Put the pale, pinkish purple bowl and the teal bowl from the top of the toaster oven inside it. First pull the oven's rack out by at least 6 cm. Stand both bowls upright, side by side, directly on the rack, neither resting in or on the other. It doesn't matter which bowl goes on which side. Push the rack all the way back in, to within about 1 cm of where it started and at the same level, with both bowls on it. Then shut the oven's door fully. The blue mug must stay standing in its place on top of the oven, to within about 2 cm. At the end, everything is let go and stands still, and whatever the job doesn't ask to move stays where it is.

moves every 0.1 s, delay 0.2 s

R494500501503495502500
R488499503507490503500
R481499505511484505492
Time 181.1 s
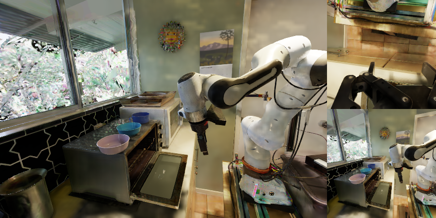C513 R545583395529594519480525405089e642493394

R477498506514479506492
R474498506515477507490
R473498506515476507500
R473498507515476507492
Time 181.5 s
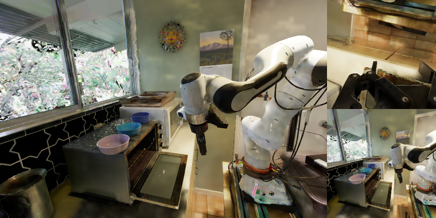C513 R539583396517592536496538407078e642493394

R473499508515476506500
R473498508515477506493
R473498508515477506500
R473497508515476507491
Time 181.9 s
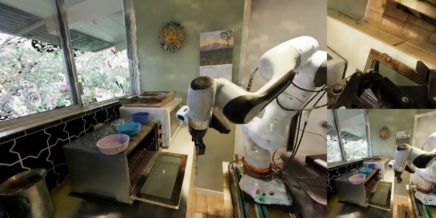C513 R532583398503587550510550414073e643493393

R474497507515476507500
R475496508515476507492
R475495508516476507500
R476494508516476507492
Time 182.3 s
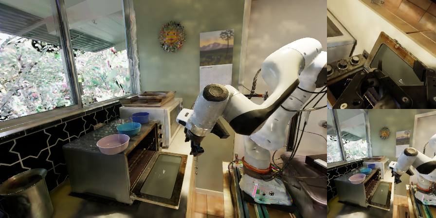C513 R523583399483577561526564427061e644494392

R476494508516476507500
R476493508516477507492
R476493508516477507495
R475492509516477507493
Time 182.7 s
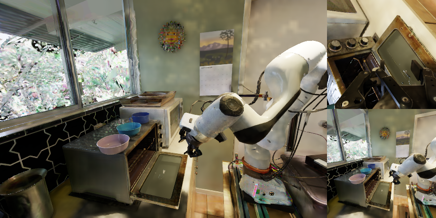C513 R517582400466567565535574442054e646495391

R475492510517478508500
R482493510513484506500
R484494509511486506495
R485493507510487506495
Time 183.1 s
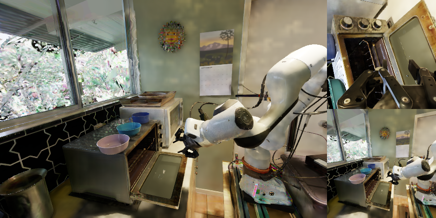C513 R509582401447555565541584464046e649497388

R484493506510487506500
R489495506507491505500e503505488
R490496505506493505500e501504489
R490496504506493505500
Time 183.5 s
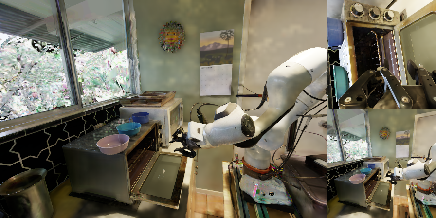C513 R506581402438548562542587475042e650499385

R488496504506492505500
R487496505506491505500
R488496505506492504500
R492496504504495503500
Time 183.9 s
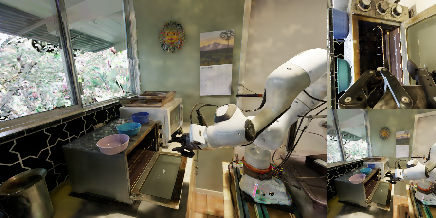C513 R503580402431542559541590484042e650499383

R495496503502497503500
R497496502
R498497502
R498497503
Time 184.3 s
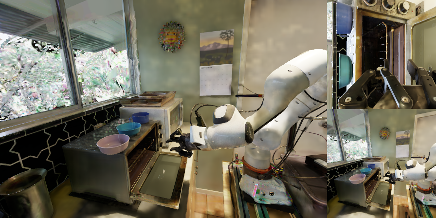C513 R502580403428540557540591488042e649500380

R498497503
R498498503
R499498502
hold
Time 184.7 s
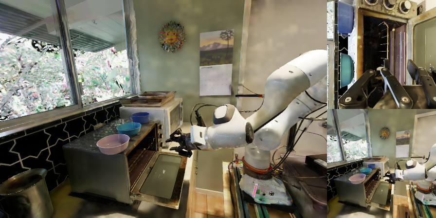C513 R501580404427538557539591488042e650501379

hold
hold
hold
hold
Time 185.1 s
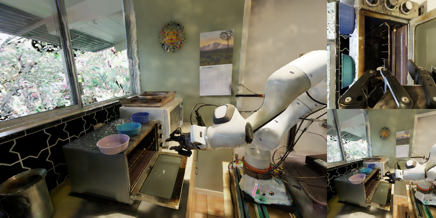C513 R501579404427538557538592489042e650501378

R486506499
R472511498
R465513498
R455517496
R449519494497500497500
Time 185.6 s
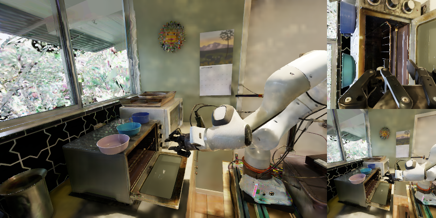C513 R498580405426535558537593491042e645500375

R445520493497500497500
R442520495497500498500
R441520496497500499500
R448518496497501499500
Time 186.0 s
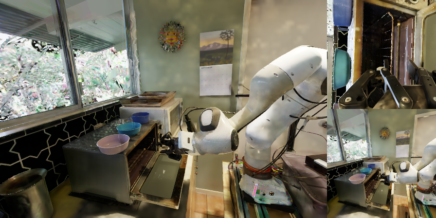C513 R486585405426536557539592492042e628495375

R454517500497501499500
R460516504497501500500
R466513507
R471512508
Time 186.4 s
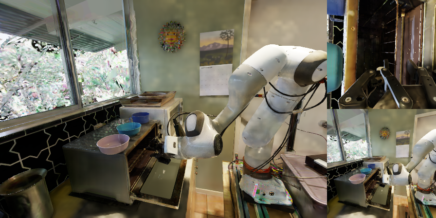C513 R475590406426537557539592491042e611491383

R479508504
R485505501
R490502498499501500460
R493499497500501500460
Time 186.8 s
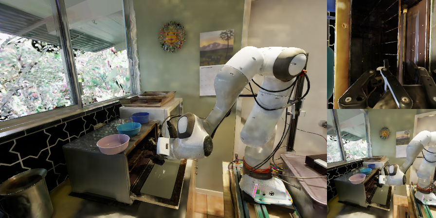C513 R469593409427538556539591489042e602490391

R494498498500501501463
R495497499501501501473
R496499500501501500483
R498502500500500499489
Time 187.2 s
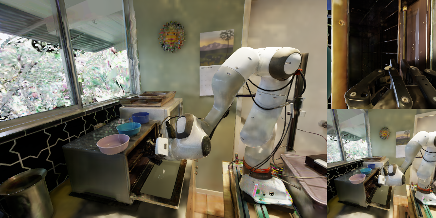C513 R468592408426537556538592489012e600489393

R499502500500500499489
R499501500500500499489
hold
hold
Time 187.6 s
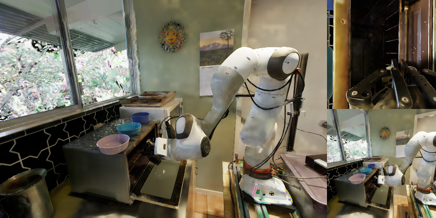C513 R468592408427537557538592489012e600489392

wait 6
R509501497
R519501494
R532501491
R544501489
R541501490
R543501489
R540501490
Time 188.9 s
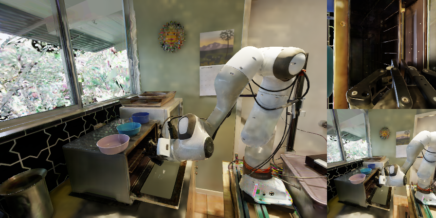C513 R473592406427538557539592489012e604490389

R538501491
R534501493
R530501494
R526501495e533506487
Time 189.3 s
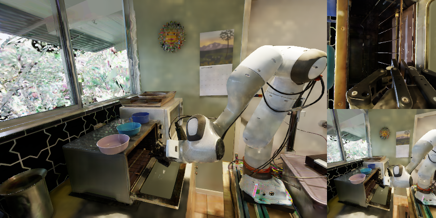C513 R481593404427537557539592490012e614491382

R524501496
R522501496
R521501497
R521501497
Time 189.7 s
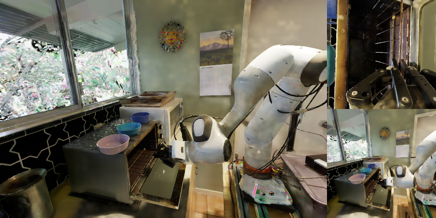C513 R485593402427537557539592491012e619492380

R519501498
R517501498
R514501499
R512501500
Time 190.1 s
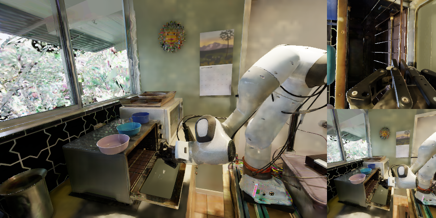C513 R487593402427537557538592491012e621492379

R511501500
R510501500
R509501501
R507500501
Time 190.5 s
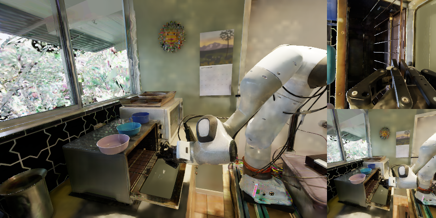C513 R488593401427537557539592490012e623493378

R505500502
R502500502
R500500502
R498500502
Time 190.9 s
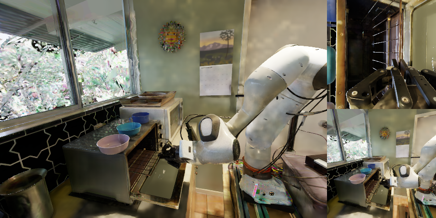C513 R491593401426538556539592489012e626494377

R498500502
R498500502
R498500502
R498500502
R498501501
R498501501
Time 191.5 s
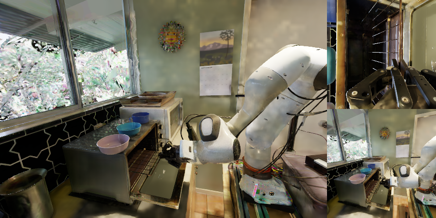C513 R491593401427538556539592489012e626494377

R498501501
R498501500
R498500500
R498500500
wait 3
R499500500500500500526
R500500500500500500526
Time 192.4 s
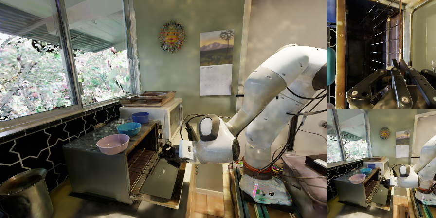C513 R490593401427538557539591489012e625493377

R500500500500500500525
R500498498500499500515
R499495497501499501506
R499495497
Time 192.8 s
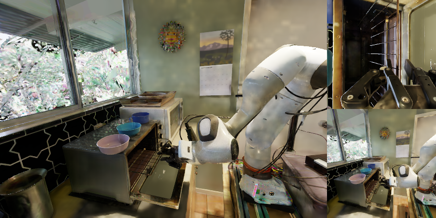C513 R490594402428539557540591488038e624493378

R499495497
R500496498
R500496498
R501497499
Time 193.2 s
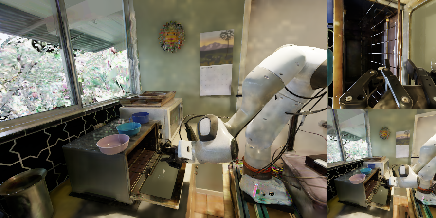C513 R490593402427539557540591488038e624493377

R501498499
R501499499
R502501499
R502501499
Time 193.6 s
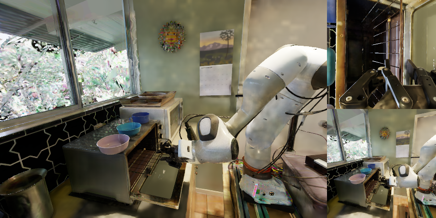C513 R490592402427538557539591489038e625493377

R512495491
R523489484499500499500
R525487484
R518471479496497494500
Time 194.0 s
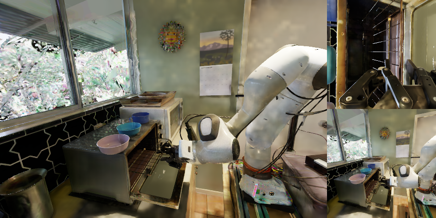C513 R491592399427539557540591489038e629494377

R510459477493496488500
R499450476489494483500
R492447474487493480500
R486449473486491478500
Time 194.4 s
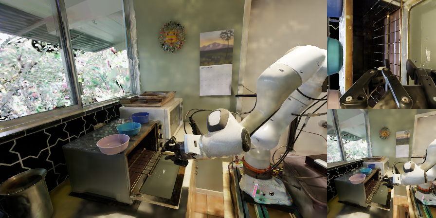C513 R495582392430548553548587485038e639495383

R484453473487492476500
R482456473488492474500
R481460471488492473500
R474464470487492472500
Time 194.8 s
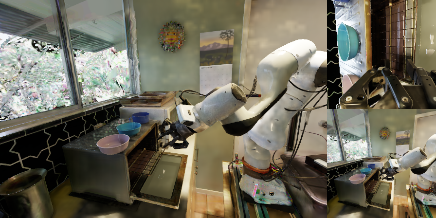C513 R493563384436567539564574479038e641493396

R467468470487493472500
R457480473488494475500
R449491476489495478500
R447501479491496481500
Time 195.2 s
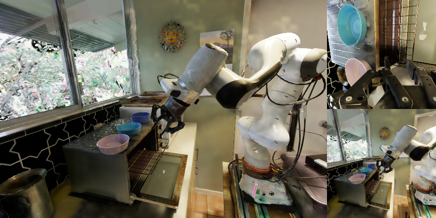C513 R487549376450584524580555476038e631489403

R457506485494498485500
R462508487495499487500
R468508489496499489500
R472507491496499490500
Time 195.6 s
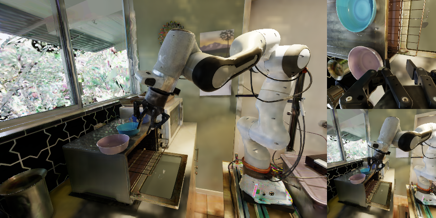C513 R474548371461591515588541475038e613487403

R475506494496499491500
R478506496497500492500
R482506497498500493500
R484507497498500494500
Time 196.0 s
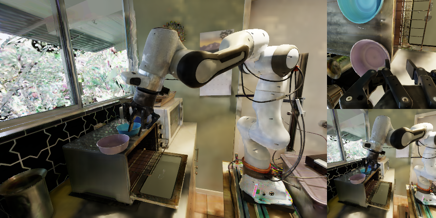C513 R468549369465593511590536475038e605488402

R486507498498500494500
R487507498498500494500
R487507499498500494500
R489506500499500495500
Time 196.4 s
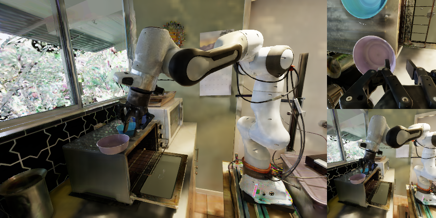C513 R465549368468594509591534474038e600488402

R492506501499500495500
R494506502499500495500
R496506502499500496500
R497506503500501496500
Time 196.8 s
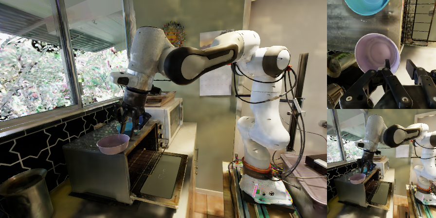C513 R463549367469595508591532475038e597489402

R497507503500501496500
R497506502500501497500
R497504501
R498502500
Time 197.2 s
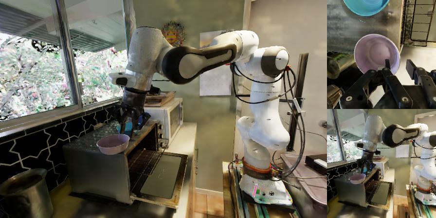C513 R462550368471595508592530474038e596489402

hold
hold
R502499500
R502499500
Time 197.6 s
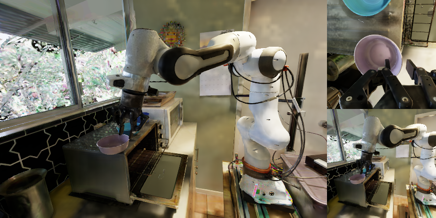C513 R462551368472596508592529474038e594489401

R502500500
hold
hold
hold
R502500501
R502500501
R502500501
R502500501
R502500501
R502501501
R502501501
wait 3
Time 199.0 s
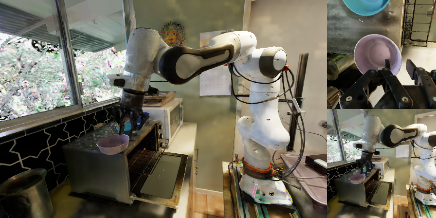C513 R462551368472596508592529474038e595489401

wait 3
R501507496
R503514492
R500521493
R496524494
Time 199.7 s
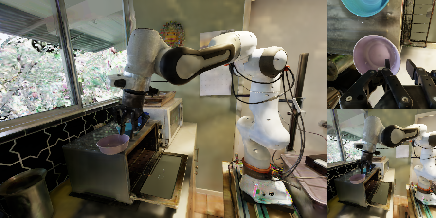C513 R463553367473596509592528474038e595489401

R493523497
R490522498
R490515499
R490510499
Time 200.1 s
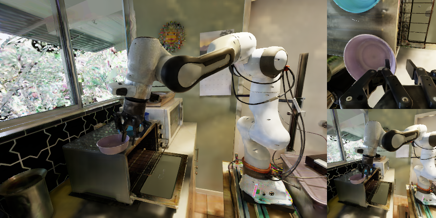C513 R464558367473596508593528475038e595489401

R490505500
R490502500
R490502500500502502463
R491502500500502502463
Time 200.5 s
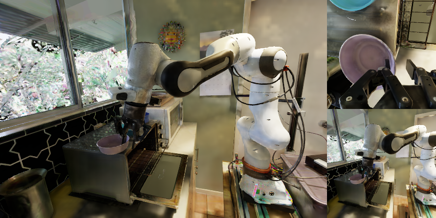C513 R464560366473596508593528475036e594489401

R492502500500501502467
R493501500500501501477
R496500499500500501487
R498499499
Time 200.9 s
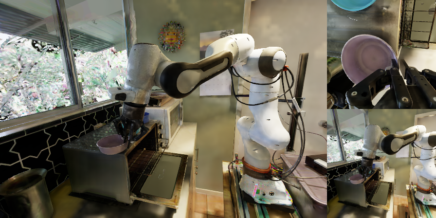C513 R462561367472596508592529474004e594490401

hold
hold
hold
hold
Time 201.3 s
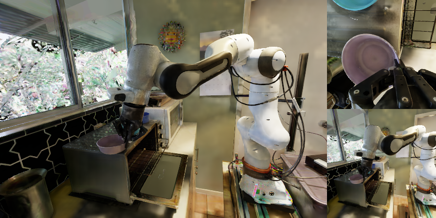C513 R461561366472596508592530474004e593490401

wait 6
R502487500
R503474499
R504476499
R506483500
R507492501
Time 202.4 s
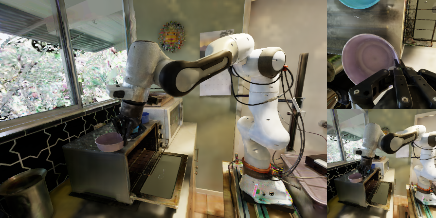C513 R460556366470595507591531474004e593490401

R508497502
R508499503
R507499502
R506498501
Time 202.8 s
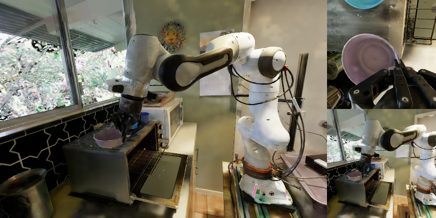C513 R461555366471595508592530474004e594490401

R504498500
R503499500
hold
hold
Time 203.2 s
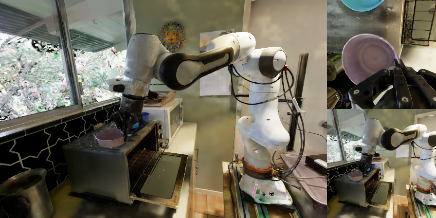C513 R462554366471595508592530474004e594490401

hold
hold
hold
hold
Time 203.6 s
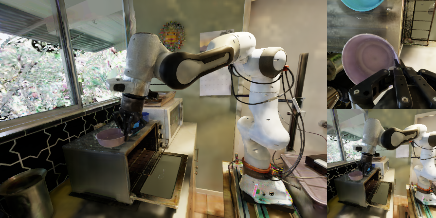C513 R462554366472596508592529474004e594489401

R515501502
R530501504
R531500505
R539498506
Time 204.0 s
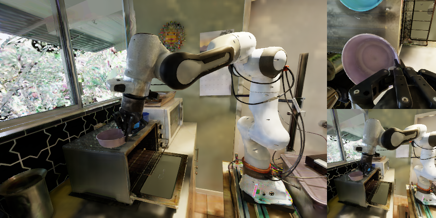C513 R465555366473596508592528474004e598489402

R543498507
R547499508
R550500509
R552500509
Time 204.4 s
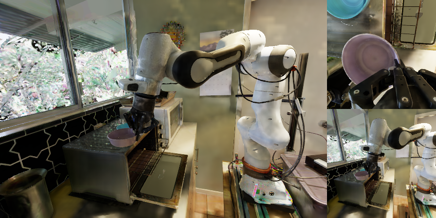C513 R475554367474596508593528474004e607488402

R552500509
R549507511
R547514512
R539517511
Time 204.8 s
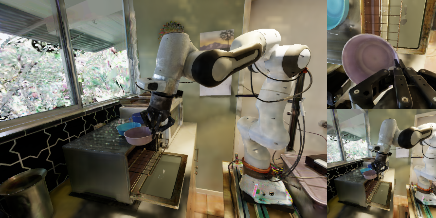C513 R490554369474596508593527474004e621487403

R527527512
R516535513499500503497
R507533511498500503497
R503537512
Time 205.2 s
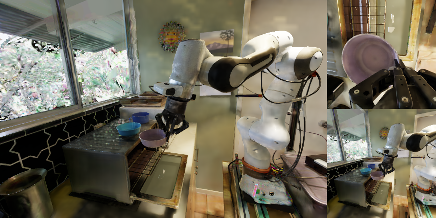C513 R501561373474596510593528474004e631489405

R501538513498499503497
R500531511498499503497
R493532513
R487532514
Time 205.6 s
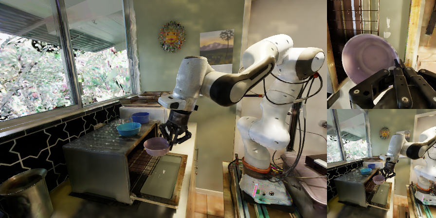C513 R503573377474596509593527474004e633489405

R486524511
R473517512
R462509511
R451504512
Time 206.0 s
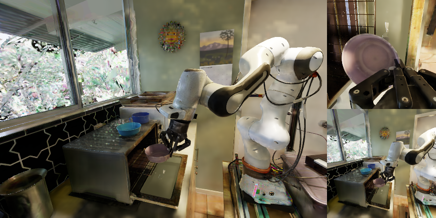C513 R502581380474596508592527473004e630489405

R445502512
R453501508
R455501506
R459501505
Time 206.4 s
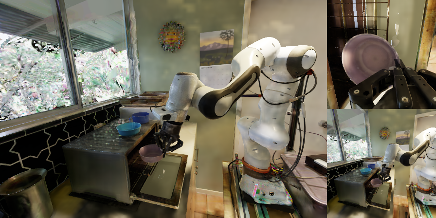C513 R491583384473596507592528473004e622487405

R461500505
R464499505
R468501505
R471503504
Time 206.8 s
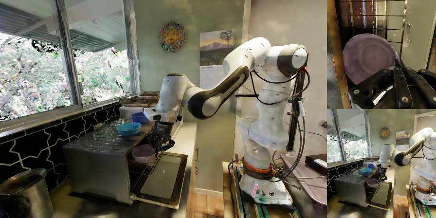C513 R485583385473596507592528473004e615487404

R474504503
R476505503
R479503502
R482504502
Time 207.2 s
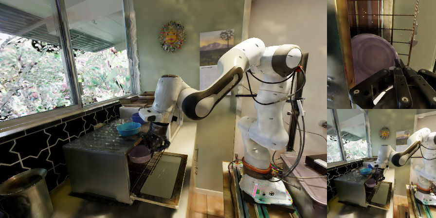C513 R481585386473596507592527473004e611487404

R484505501
R486505501
R486504501
R487502502
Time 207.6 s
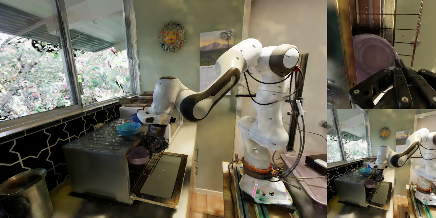C513 R480586386474596507592527473004e609487404

R487501502
R488500502
R488500501
R488500501
R489500501
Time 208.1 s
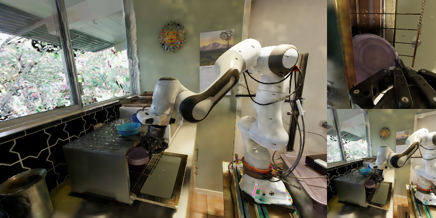C513 R479587387473596507592528474004e608487404

R492500500
R495500499
R498499498
R500499498
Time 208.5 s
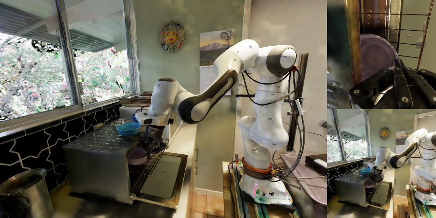C513 R477587387472596508592529475004e607487404

R501499498
R502499498
R502500499
R502500499
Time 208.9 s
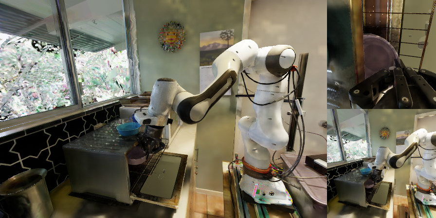C513 R476587387471596508592530474004e606487404

R502500500
R502500501
R502500501
R502500501
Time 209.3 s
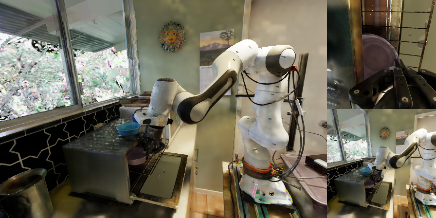C513 R476587387471596508592530474004e606487404

R502500501
R502500500
R502500500
R502500500
R502500501
R502500501
R502500501501500499527
R502500501501500499527
R502500501500500499524
R502500500500500499514
R501500500500500500505
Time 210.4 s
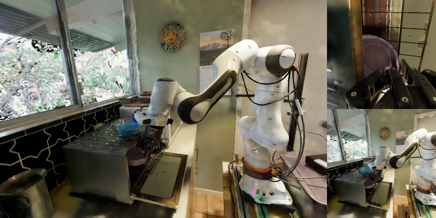C513 R477587387472596508592529474028e606487404

hold
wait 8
R505483498
R510466497
R515445501
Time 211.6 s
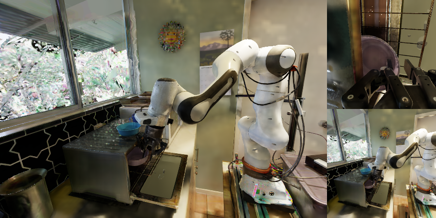C513 R477586387472596508592530474031e609487404

R518430503
R518423510499499500505
R517422516499498499505
R500432526498498499506
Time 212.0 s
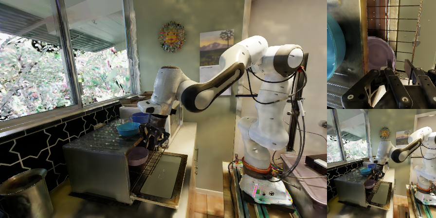C513 R482570389471595510591531473033e616487405

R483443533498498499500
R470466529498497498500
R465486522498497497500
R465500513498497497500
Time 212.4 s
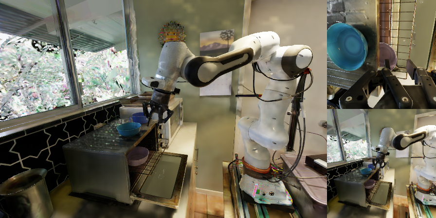C513 R483549398470595510591532472039e621487406

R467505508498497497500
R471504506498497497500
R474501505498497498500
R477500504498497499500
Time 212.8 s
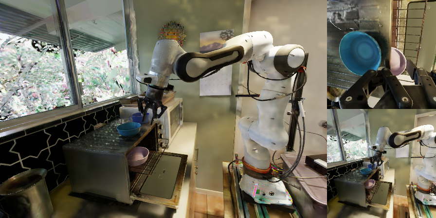C513 R476550402471595510591531472039e616487406

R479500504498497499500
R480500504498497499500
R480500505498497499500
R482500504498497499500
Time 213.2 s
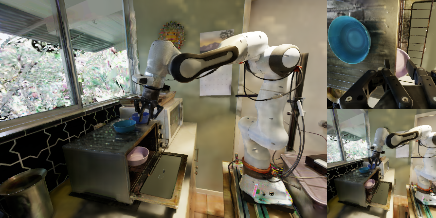C513 R474550403471595510591530472039e613487406

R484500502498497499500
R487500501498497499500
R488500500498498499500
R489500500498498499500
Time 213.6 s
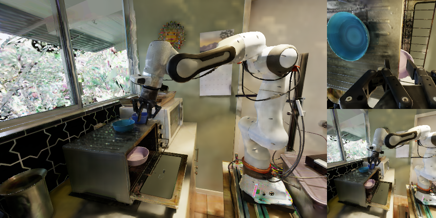C513 R472550404471595510591530472039e611487406

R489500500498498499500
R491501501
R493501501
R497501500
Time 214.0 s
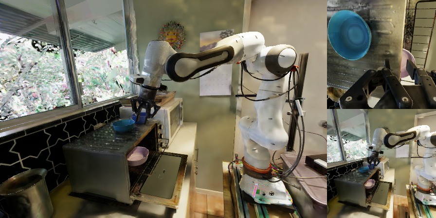C513 R470550404472596508592530473039e609487406

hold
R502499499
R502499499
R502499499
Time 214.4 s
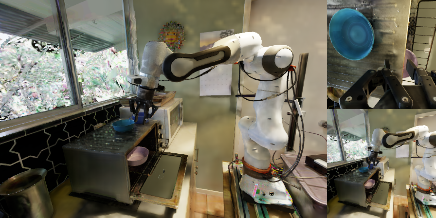C513 R469551404472596508592529474039e607487406

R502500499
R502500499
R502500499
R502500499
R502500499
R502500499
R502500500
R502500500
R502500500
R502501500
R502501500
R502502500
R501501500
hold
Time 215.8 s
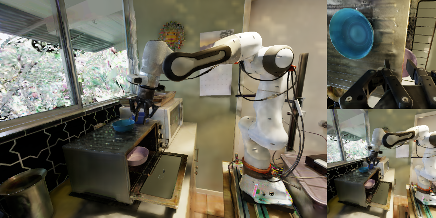C513 R469550404472596508592529474039e608487406

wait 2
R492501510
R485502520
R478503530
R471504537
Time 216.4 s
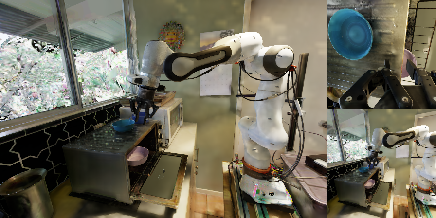C513 R469551406473596508592529473039e607487407

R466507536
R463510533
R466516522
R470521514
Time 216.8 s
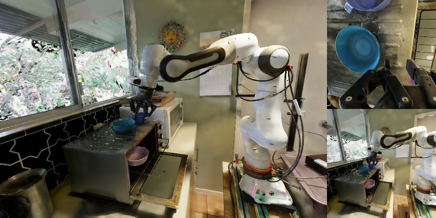C513 R466552415473596509592528472039e604487407

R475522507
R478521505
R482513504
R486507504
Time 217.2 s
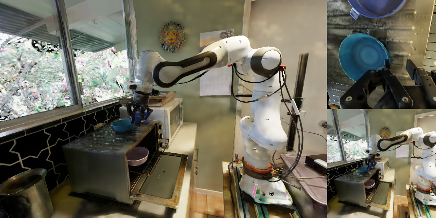C513 R461559418474596508592528472039e599488408

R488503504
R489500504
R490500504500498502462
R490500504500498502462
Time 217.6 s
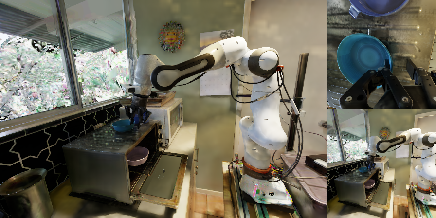C513 R460561418474596508592528472039e597489408

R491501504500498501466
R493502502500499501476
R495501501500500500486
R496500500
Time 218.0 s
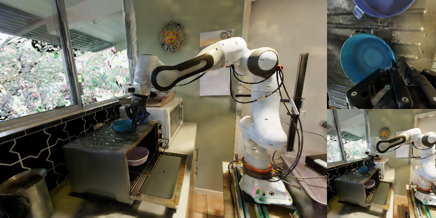C513 R458561419472596508592529474004e596489408

R500487499
R503474498
R505475498
R506481498
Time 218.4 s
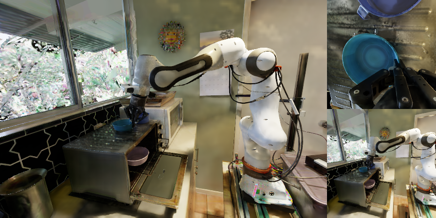C513 R456559419471595508592530474004e596489408

R508490498
R509495498
R509497498
R509497498
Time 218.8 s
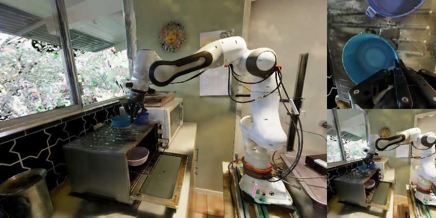C513 R456555419470595508591531474004e596489408

R508497498
R506497499
R504498500
R503499501
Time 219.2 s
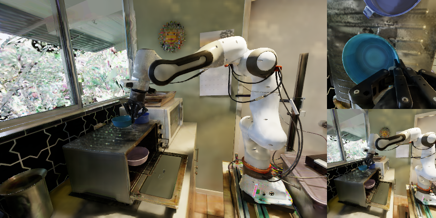C513 R457554418472596508592529474004e596489408

hold
hold
hold
hold
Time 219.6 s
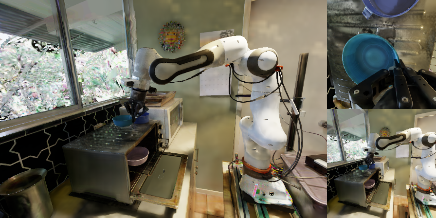C513 R458554419472596508592529474004e597489408

hold
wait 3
R514500498
R529499495
R530499495
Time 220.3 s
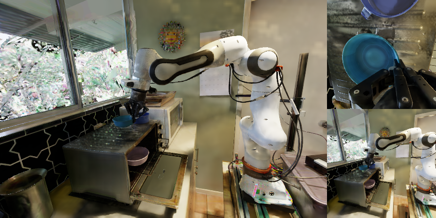C513 R459555418473596508592528474004e599488408

R539498494
R543498493
R548499493
R551499492
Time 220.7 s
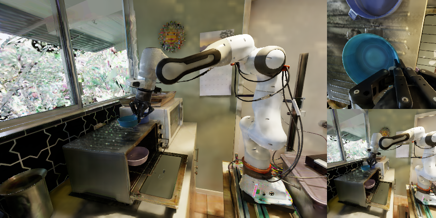C513 R470554416474596508593528475004e608487407

R553500492
R553500492
R553500492
R553500492
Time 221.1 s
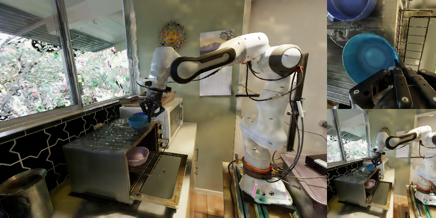C513 R482554414473596508593528475004e620487406

R553500492
R554503492
R554506492
R550508492
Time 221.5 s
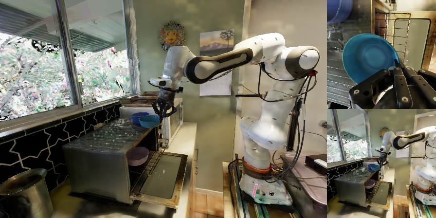C513 R498555412473596509593528475004e636490405

R539520494
R528532496
R517533498
R507538500
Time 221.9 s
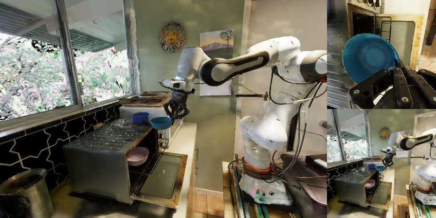C513 R510561411474596509593528475004e647494404

R501541501498500503497
R498535501498500503497
R492536504
R485537506
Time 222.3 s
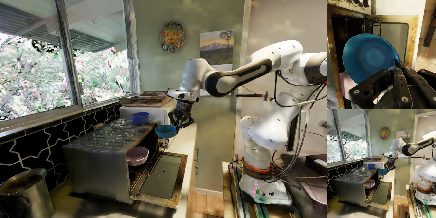C513 R513571411474596509593528475004e649495404

R484528505
R472520507
R461511510
R451505513
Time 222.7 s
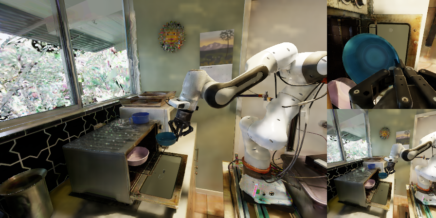C513 R510581412473596508592528474004e644493405

R446502514
R453501513
R455501512
R459500512
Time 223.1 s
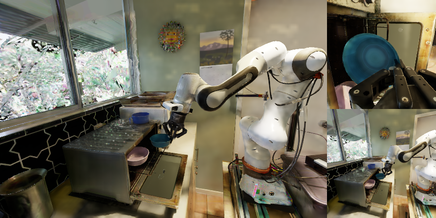C513 R501583415472596507592529472004e635490406

R461499512
R465499512
R469501511
R472503510
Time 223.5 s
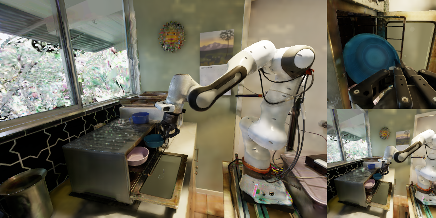C513 R494583416472596507592528472004e627488407

R475504509502498501497
R477504509502498501497
R480502508502498501497
R483503508502498501497
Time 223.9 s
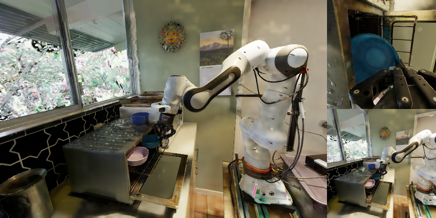C513 R490585417473596507592528472004e622487407

R485504507502498501497
R486504507502498501497
R487503507502498501497
R488501507502498501497
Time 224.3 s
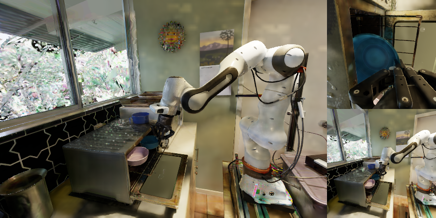C513 R489586418473596507592528472004e620487407

R488501506502498501497
R489501506502498501497
R490501505
R492500503
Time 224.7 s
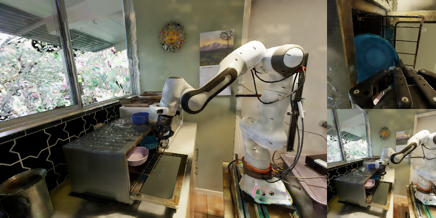C513 R488586419472596507592529473004e619487407

R495500500
R498500498
R500500497
R502500497
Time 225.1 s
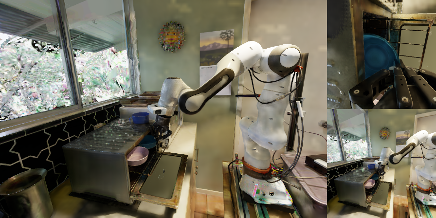C513 R486586420472596508592529474004e617487408

R502500498
R502500499
R502500499
R502500499
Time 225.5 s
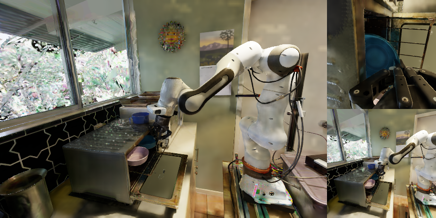C513 R486586420472596508592529474004e617487408

R502500499
R502500499
R502500500
R502500500
R502500500
R502500500
R502500500
R502500500
R502500500
R502500500
R502500500
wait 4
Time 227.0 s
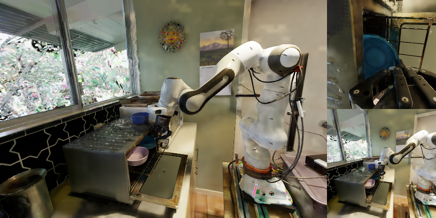C513 R486586419472596508592529474004e617487408

hold
R500500500500501500527
R500500500500501500527
R500500500500500500524
R499499500500500500514
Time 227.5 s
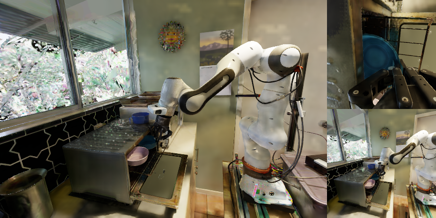C513 R487587419472596508592529474021e617487408

R499498500500500500505
R499498500
R499498500
R499499500
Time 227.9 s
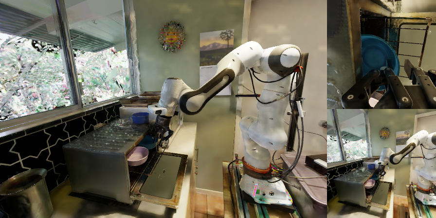C513 R486586419472596508592529474031e619487408

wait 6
R503484499
R508470498
R518462493503501504500
R527460487506501508500
R536474480510503513500
R543490479513504517500
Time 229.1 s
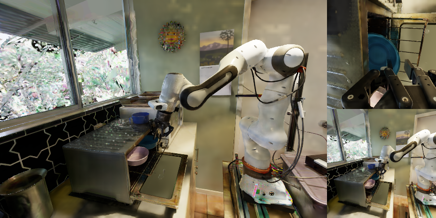C513 R487577418469595509591533474031e625488406

R544503480514505520506
R542511482515505522506
R534515485515505523506
R527518487515506523500
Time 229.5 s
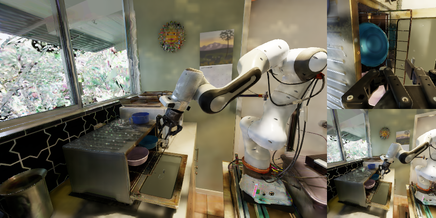C513 R498575408453585524582552476037e642493398

R517521489515507523500
R510524491514508523500
R504526492514508523505
R500527493514508523505
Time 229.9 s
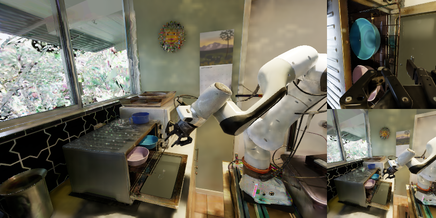C513 R502580402439571536569570479039e651500384

R496526494514508523505
R493523495514509523500
R486517503512507519500
R478510508510505516500
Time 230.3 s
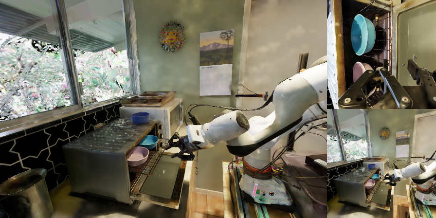C513 R501591397430550551549585484046e650515358

R472502512506502510500
R468499512503501506500
R470498510501500503500
R473500507
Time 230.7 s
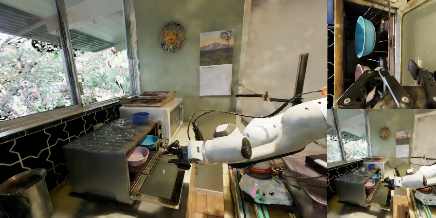C513 R495593400427539557540591489046e644528343

R481501503
R488501499
R493501497500498501460
R495501496500498501460
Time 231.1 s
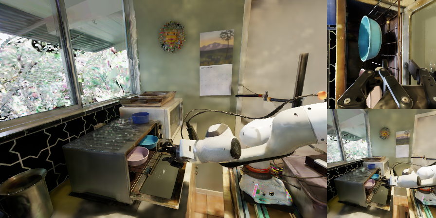C513 R491592403428538557539591488044e638530339

R496501496500498501460
R496501497500499500469
R496501498500499500479
R497500499500499500489
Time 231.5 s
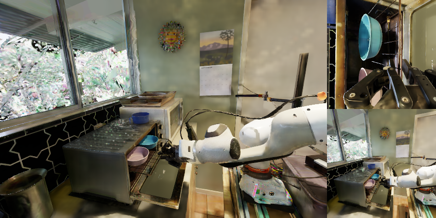C513 R490593402427538557539591489012e637531339

R493501501500499500489
R490501502500500500489
R483501504
R477501505
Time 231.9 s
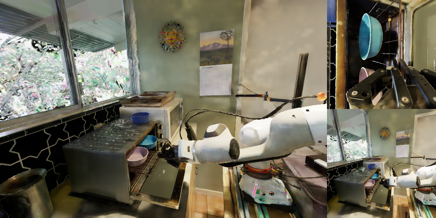C513 R489592402426538556539592489011e634532337

R471501507
R468501508
R467501508
R469501507
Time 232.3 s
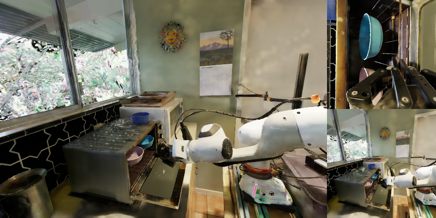C513 R482592404426537557538592489011e626533335

R475501505
R480501503
R484502501
R486502500
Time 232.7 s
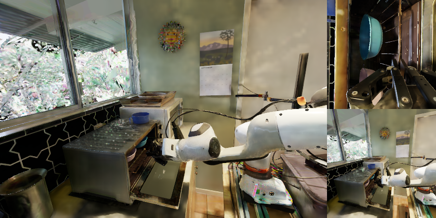C513 R473592407427537557538592489011e615534333

R488502499
R490502499
R491502499
R491502499
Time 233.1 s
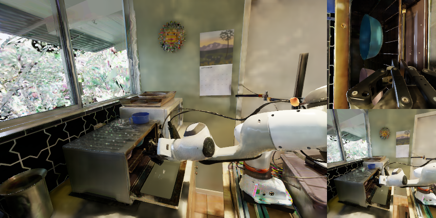C513 R469592408427537557538592490011e611534333

R491502499
R493502499
R495502498
R496502496
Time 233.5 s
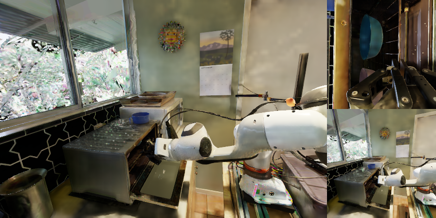C513 R468592409427537557538592490011e609535333

R496502496
R496502496
R496502496
R496502496
R496502496
R496502496
R496502496499499499527
R496502496499499499527
R496502496499499499526
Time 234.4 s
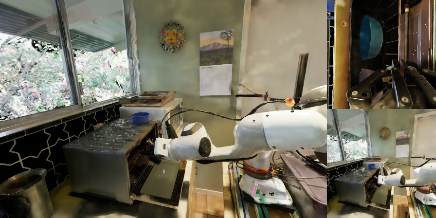C513 R468592409427537557538592490012e608535333

R498500498499499499516
R500498498499500500506
R501499499
R502499499
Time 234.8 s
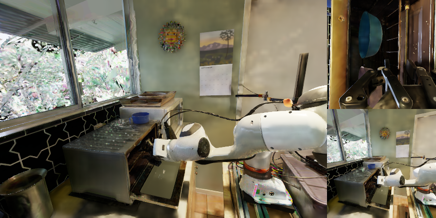C513 R466593408426537557539592490038e607535333

R502499500
R502498500
R502498500
R502498501
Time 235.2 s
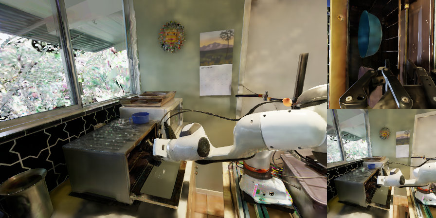C513 R466593408427538556539591489038e607534333

R502498501
R502498500
R502499500
R515498493
R528497487
R531497486
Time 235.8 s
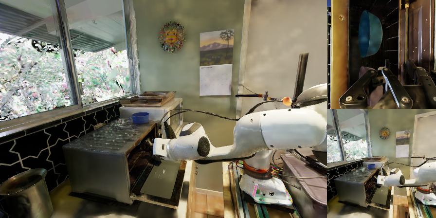C513 R467592407426538556539592489038e611533334

R537499480500500499500
R539501477499500498500
R541502475
R531503482
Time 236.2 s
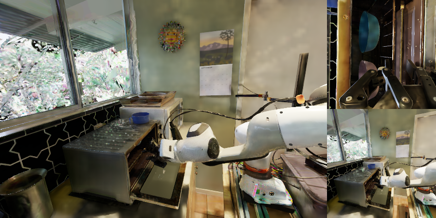C513 R476591400426538556539591490038e622531336

R529506479498500497490
R527508476498500497491
R529508470497500496494
R523507476497501497500
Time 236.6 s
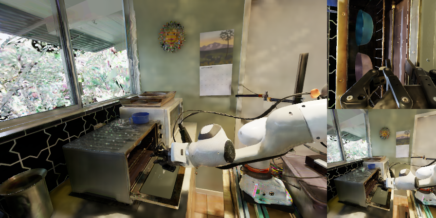C513 R484592393426540555541591490027e633527340

R524507474497501497493
R525508473497501497493
R527509469496501497495
R522507475496501498500
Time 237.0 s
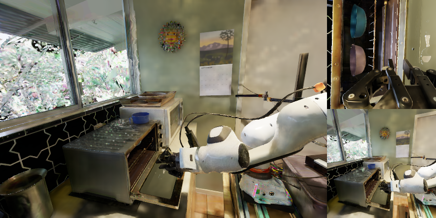C513 R492595383427543554545589490021e642521347

R523507473496501498494
R524507472496501498494
R526507468496501497500
R520505474496501498500
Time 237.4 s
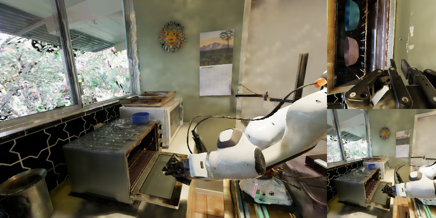C513 R498597375428546552548587490015e647517353

R521504471496501498493
R522505469496502498493
R525506464496502498495
R519504470496502499500
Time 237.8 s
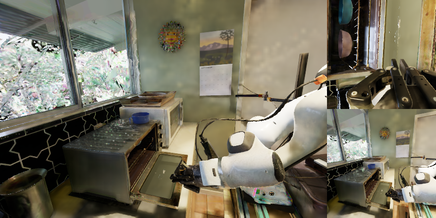C513 R506599365429549550551585489008e652514360

R520509469496502498494
R521512468496502498494
R523515465496502498500e502499503
R520525469497502498500e499504493
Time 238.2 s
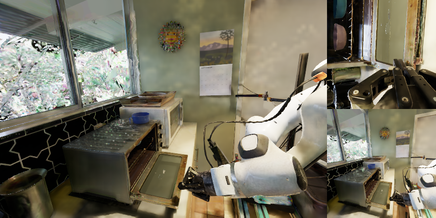C513 R511601358430552549554583488002e653512364

R515534474497502499500
R508532484
R499537491498503501499
R493541495498503502499
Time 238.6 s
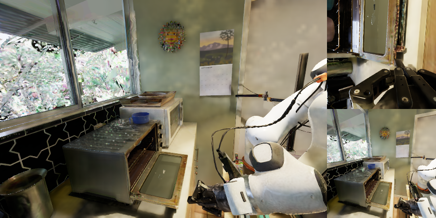C513 R518609349431555547557581487002e652512363

R491534496498502502499
R484528500498502503499
R477521503498502503499
R473513506498501504499
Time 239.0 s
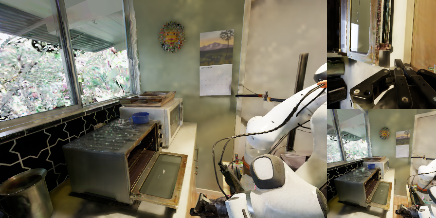C513 R517620349433557548558580486002e648515356

R471508508499501504499
R470503508499501504499
R471501508500500504499
R472501507500500503499
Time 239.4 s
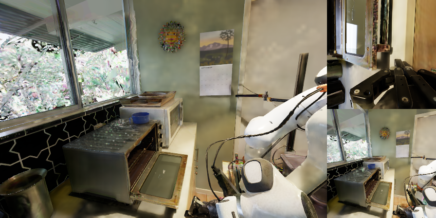C513 R512622352433557548557580484002e644516352

R472501508501499503498
R478501505502499502499
R483501503502498502499
R488492500502498502499
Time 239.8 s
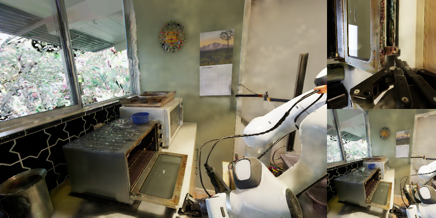C513 R507622354434557548556581482002e641517350

R490483499502498502499
R490471499502498502499
R491462500502498502499
R491455502
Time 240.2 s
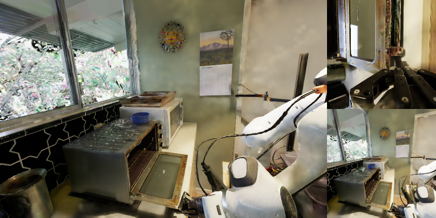C513 R505618354433557547556581483002e641516351

R490453504
R486450506
R482449507
R476447508
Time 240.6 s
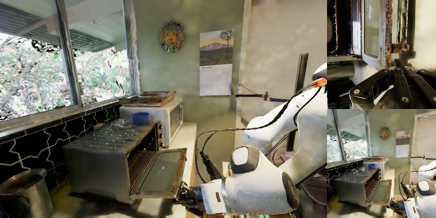C513 R502605354431555547555582484002e643513355

R471446508
R467449508
R465451508
R464458507
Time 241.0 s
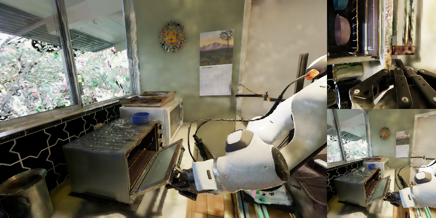C513 R495590357432556547555582484002e641508360

R463462507
R462468506
R462471506
R461474505
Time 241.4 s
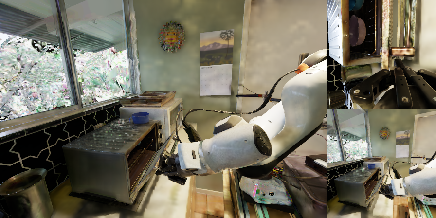C513 R486581360432556547556582484002e636505361

R462477505
R470483502
R473488499
R477491497
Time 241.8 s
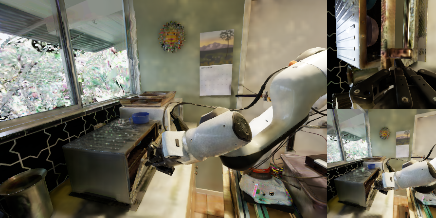C513 R478575364432556548555582483002e630503361

R478493496
R481494496
R482494495
R483495495
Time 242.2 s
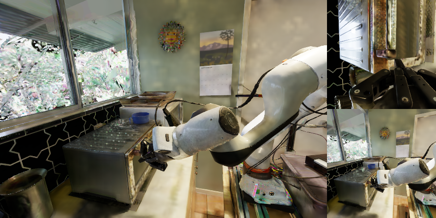C513 R473574365433556548556581483002e625502361

R484495495
R484496495
R483496495
R485496494
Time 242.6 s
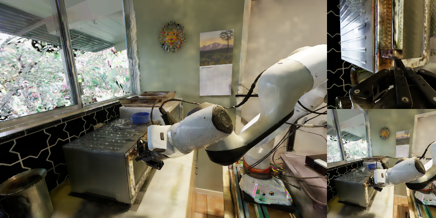C513 R470573366433556548556581483002e623502361

R488497493
R490497493
R492498492
R493498492
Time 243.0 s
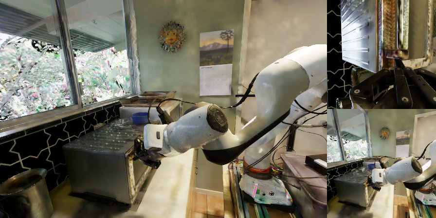C513 R468573366433556549556581483002e621502361

R493498493
R494498494
R495498496
R497499498
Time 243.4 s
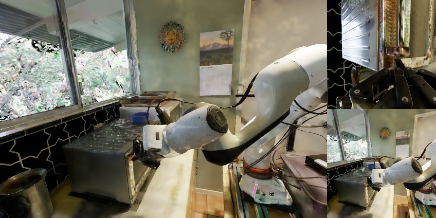C513 R467572365432556548556581484002e620502361

hold
hold
hold
R511491494
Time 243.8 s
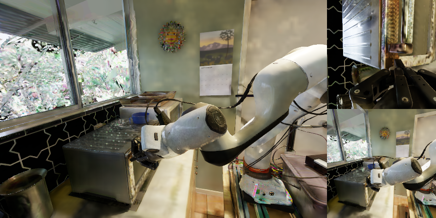C513 R466572364432556547556582485002e621502361

R521483488
R535473479500501501540
R547466475500502500540
R554463473500502500540
R557462473500503499540
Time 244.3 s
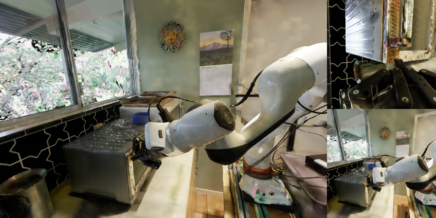C513 R471566358430555546555582486015e626501362

R543473484500503499540
R528484495500503499540
R515494504500503499540
R509500509500503498536
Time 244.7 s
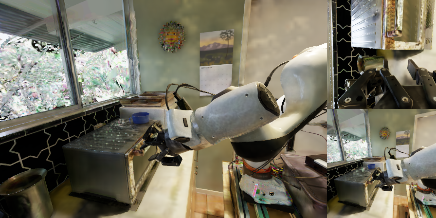C513 R483557349429553547554583487058e636502366

R508501509499503498527
R508502508499503498517
R507502506499502498508
R507501503
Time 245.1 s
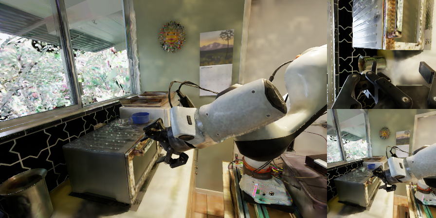C513 R484557351431554548555582485089e637502366

R505501501
R503500500
hold
hold
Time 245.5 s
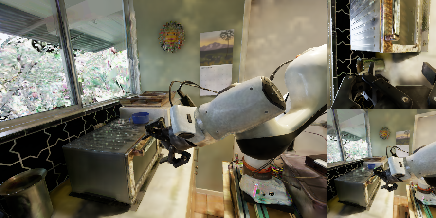C513 R485557351432555548555582484089e638502367

hold
hold
hold
hold
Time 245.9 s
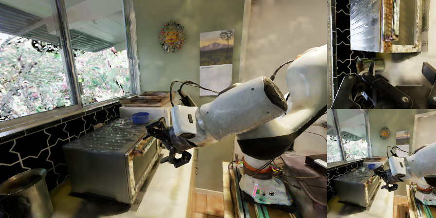C513 R485557351432555548555582485089e638502367

hold
hold
hold
hold
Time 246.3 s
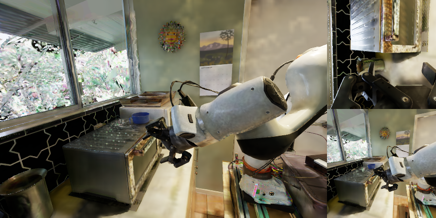C513 R485557352432555548555582485089e638502367

hold
hold
hold
hold
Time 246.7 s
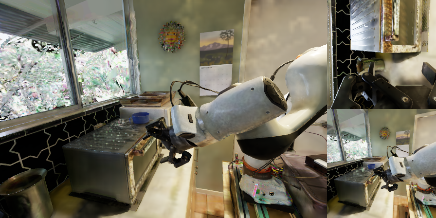C513 R485557352432555548555582485089e638502367

hold
hold
hold
hold
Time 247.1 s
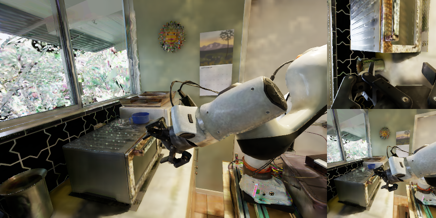C513 R485557352432555548555582485089e638502367

done
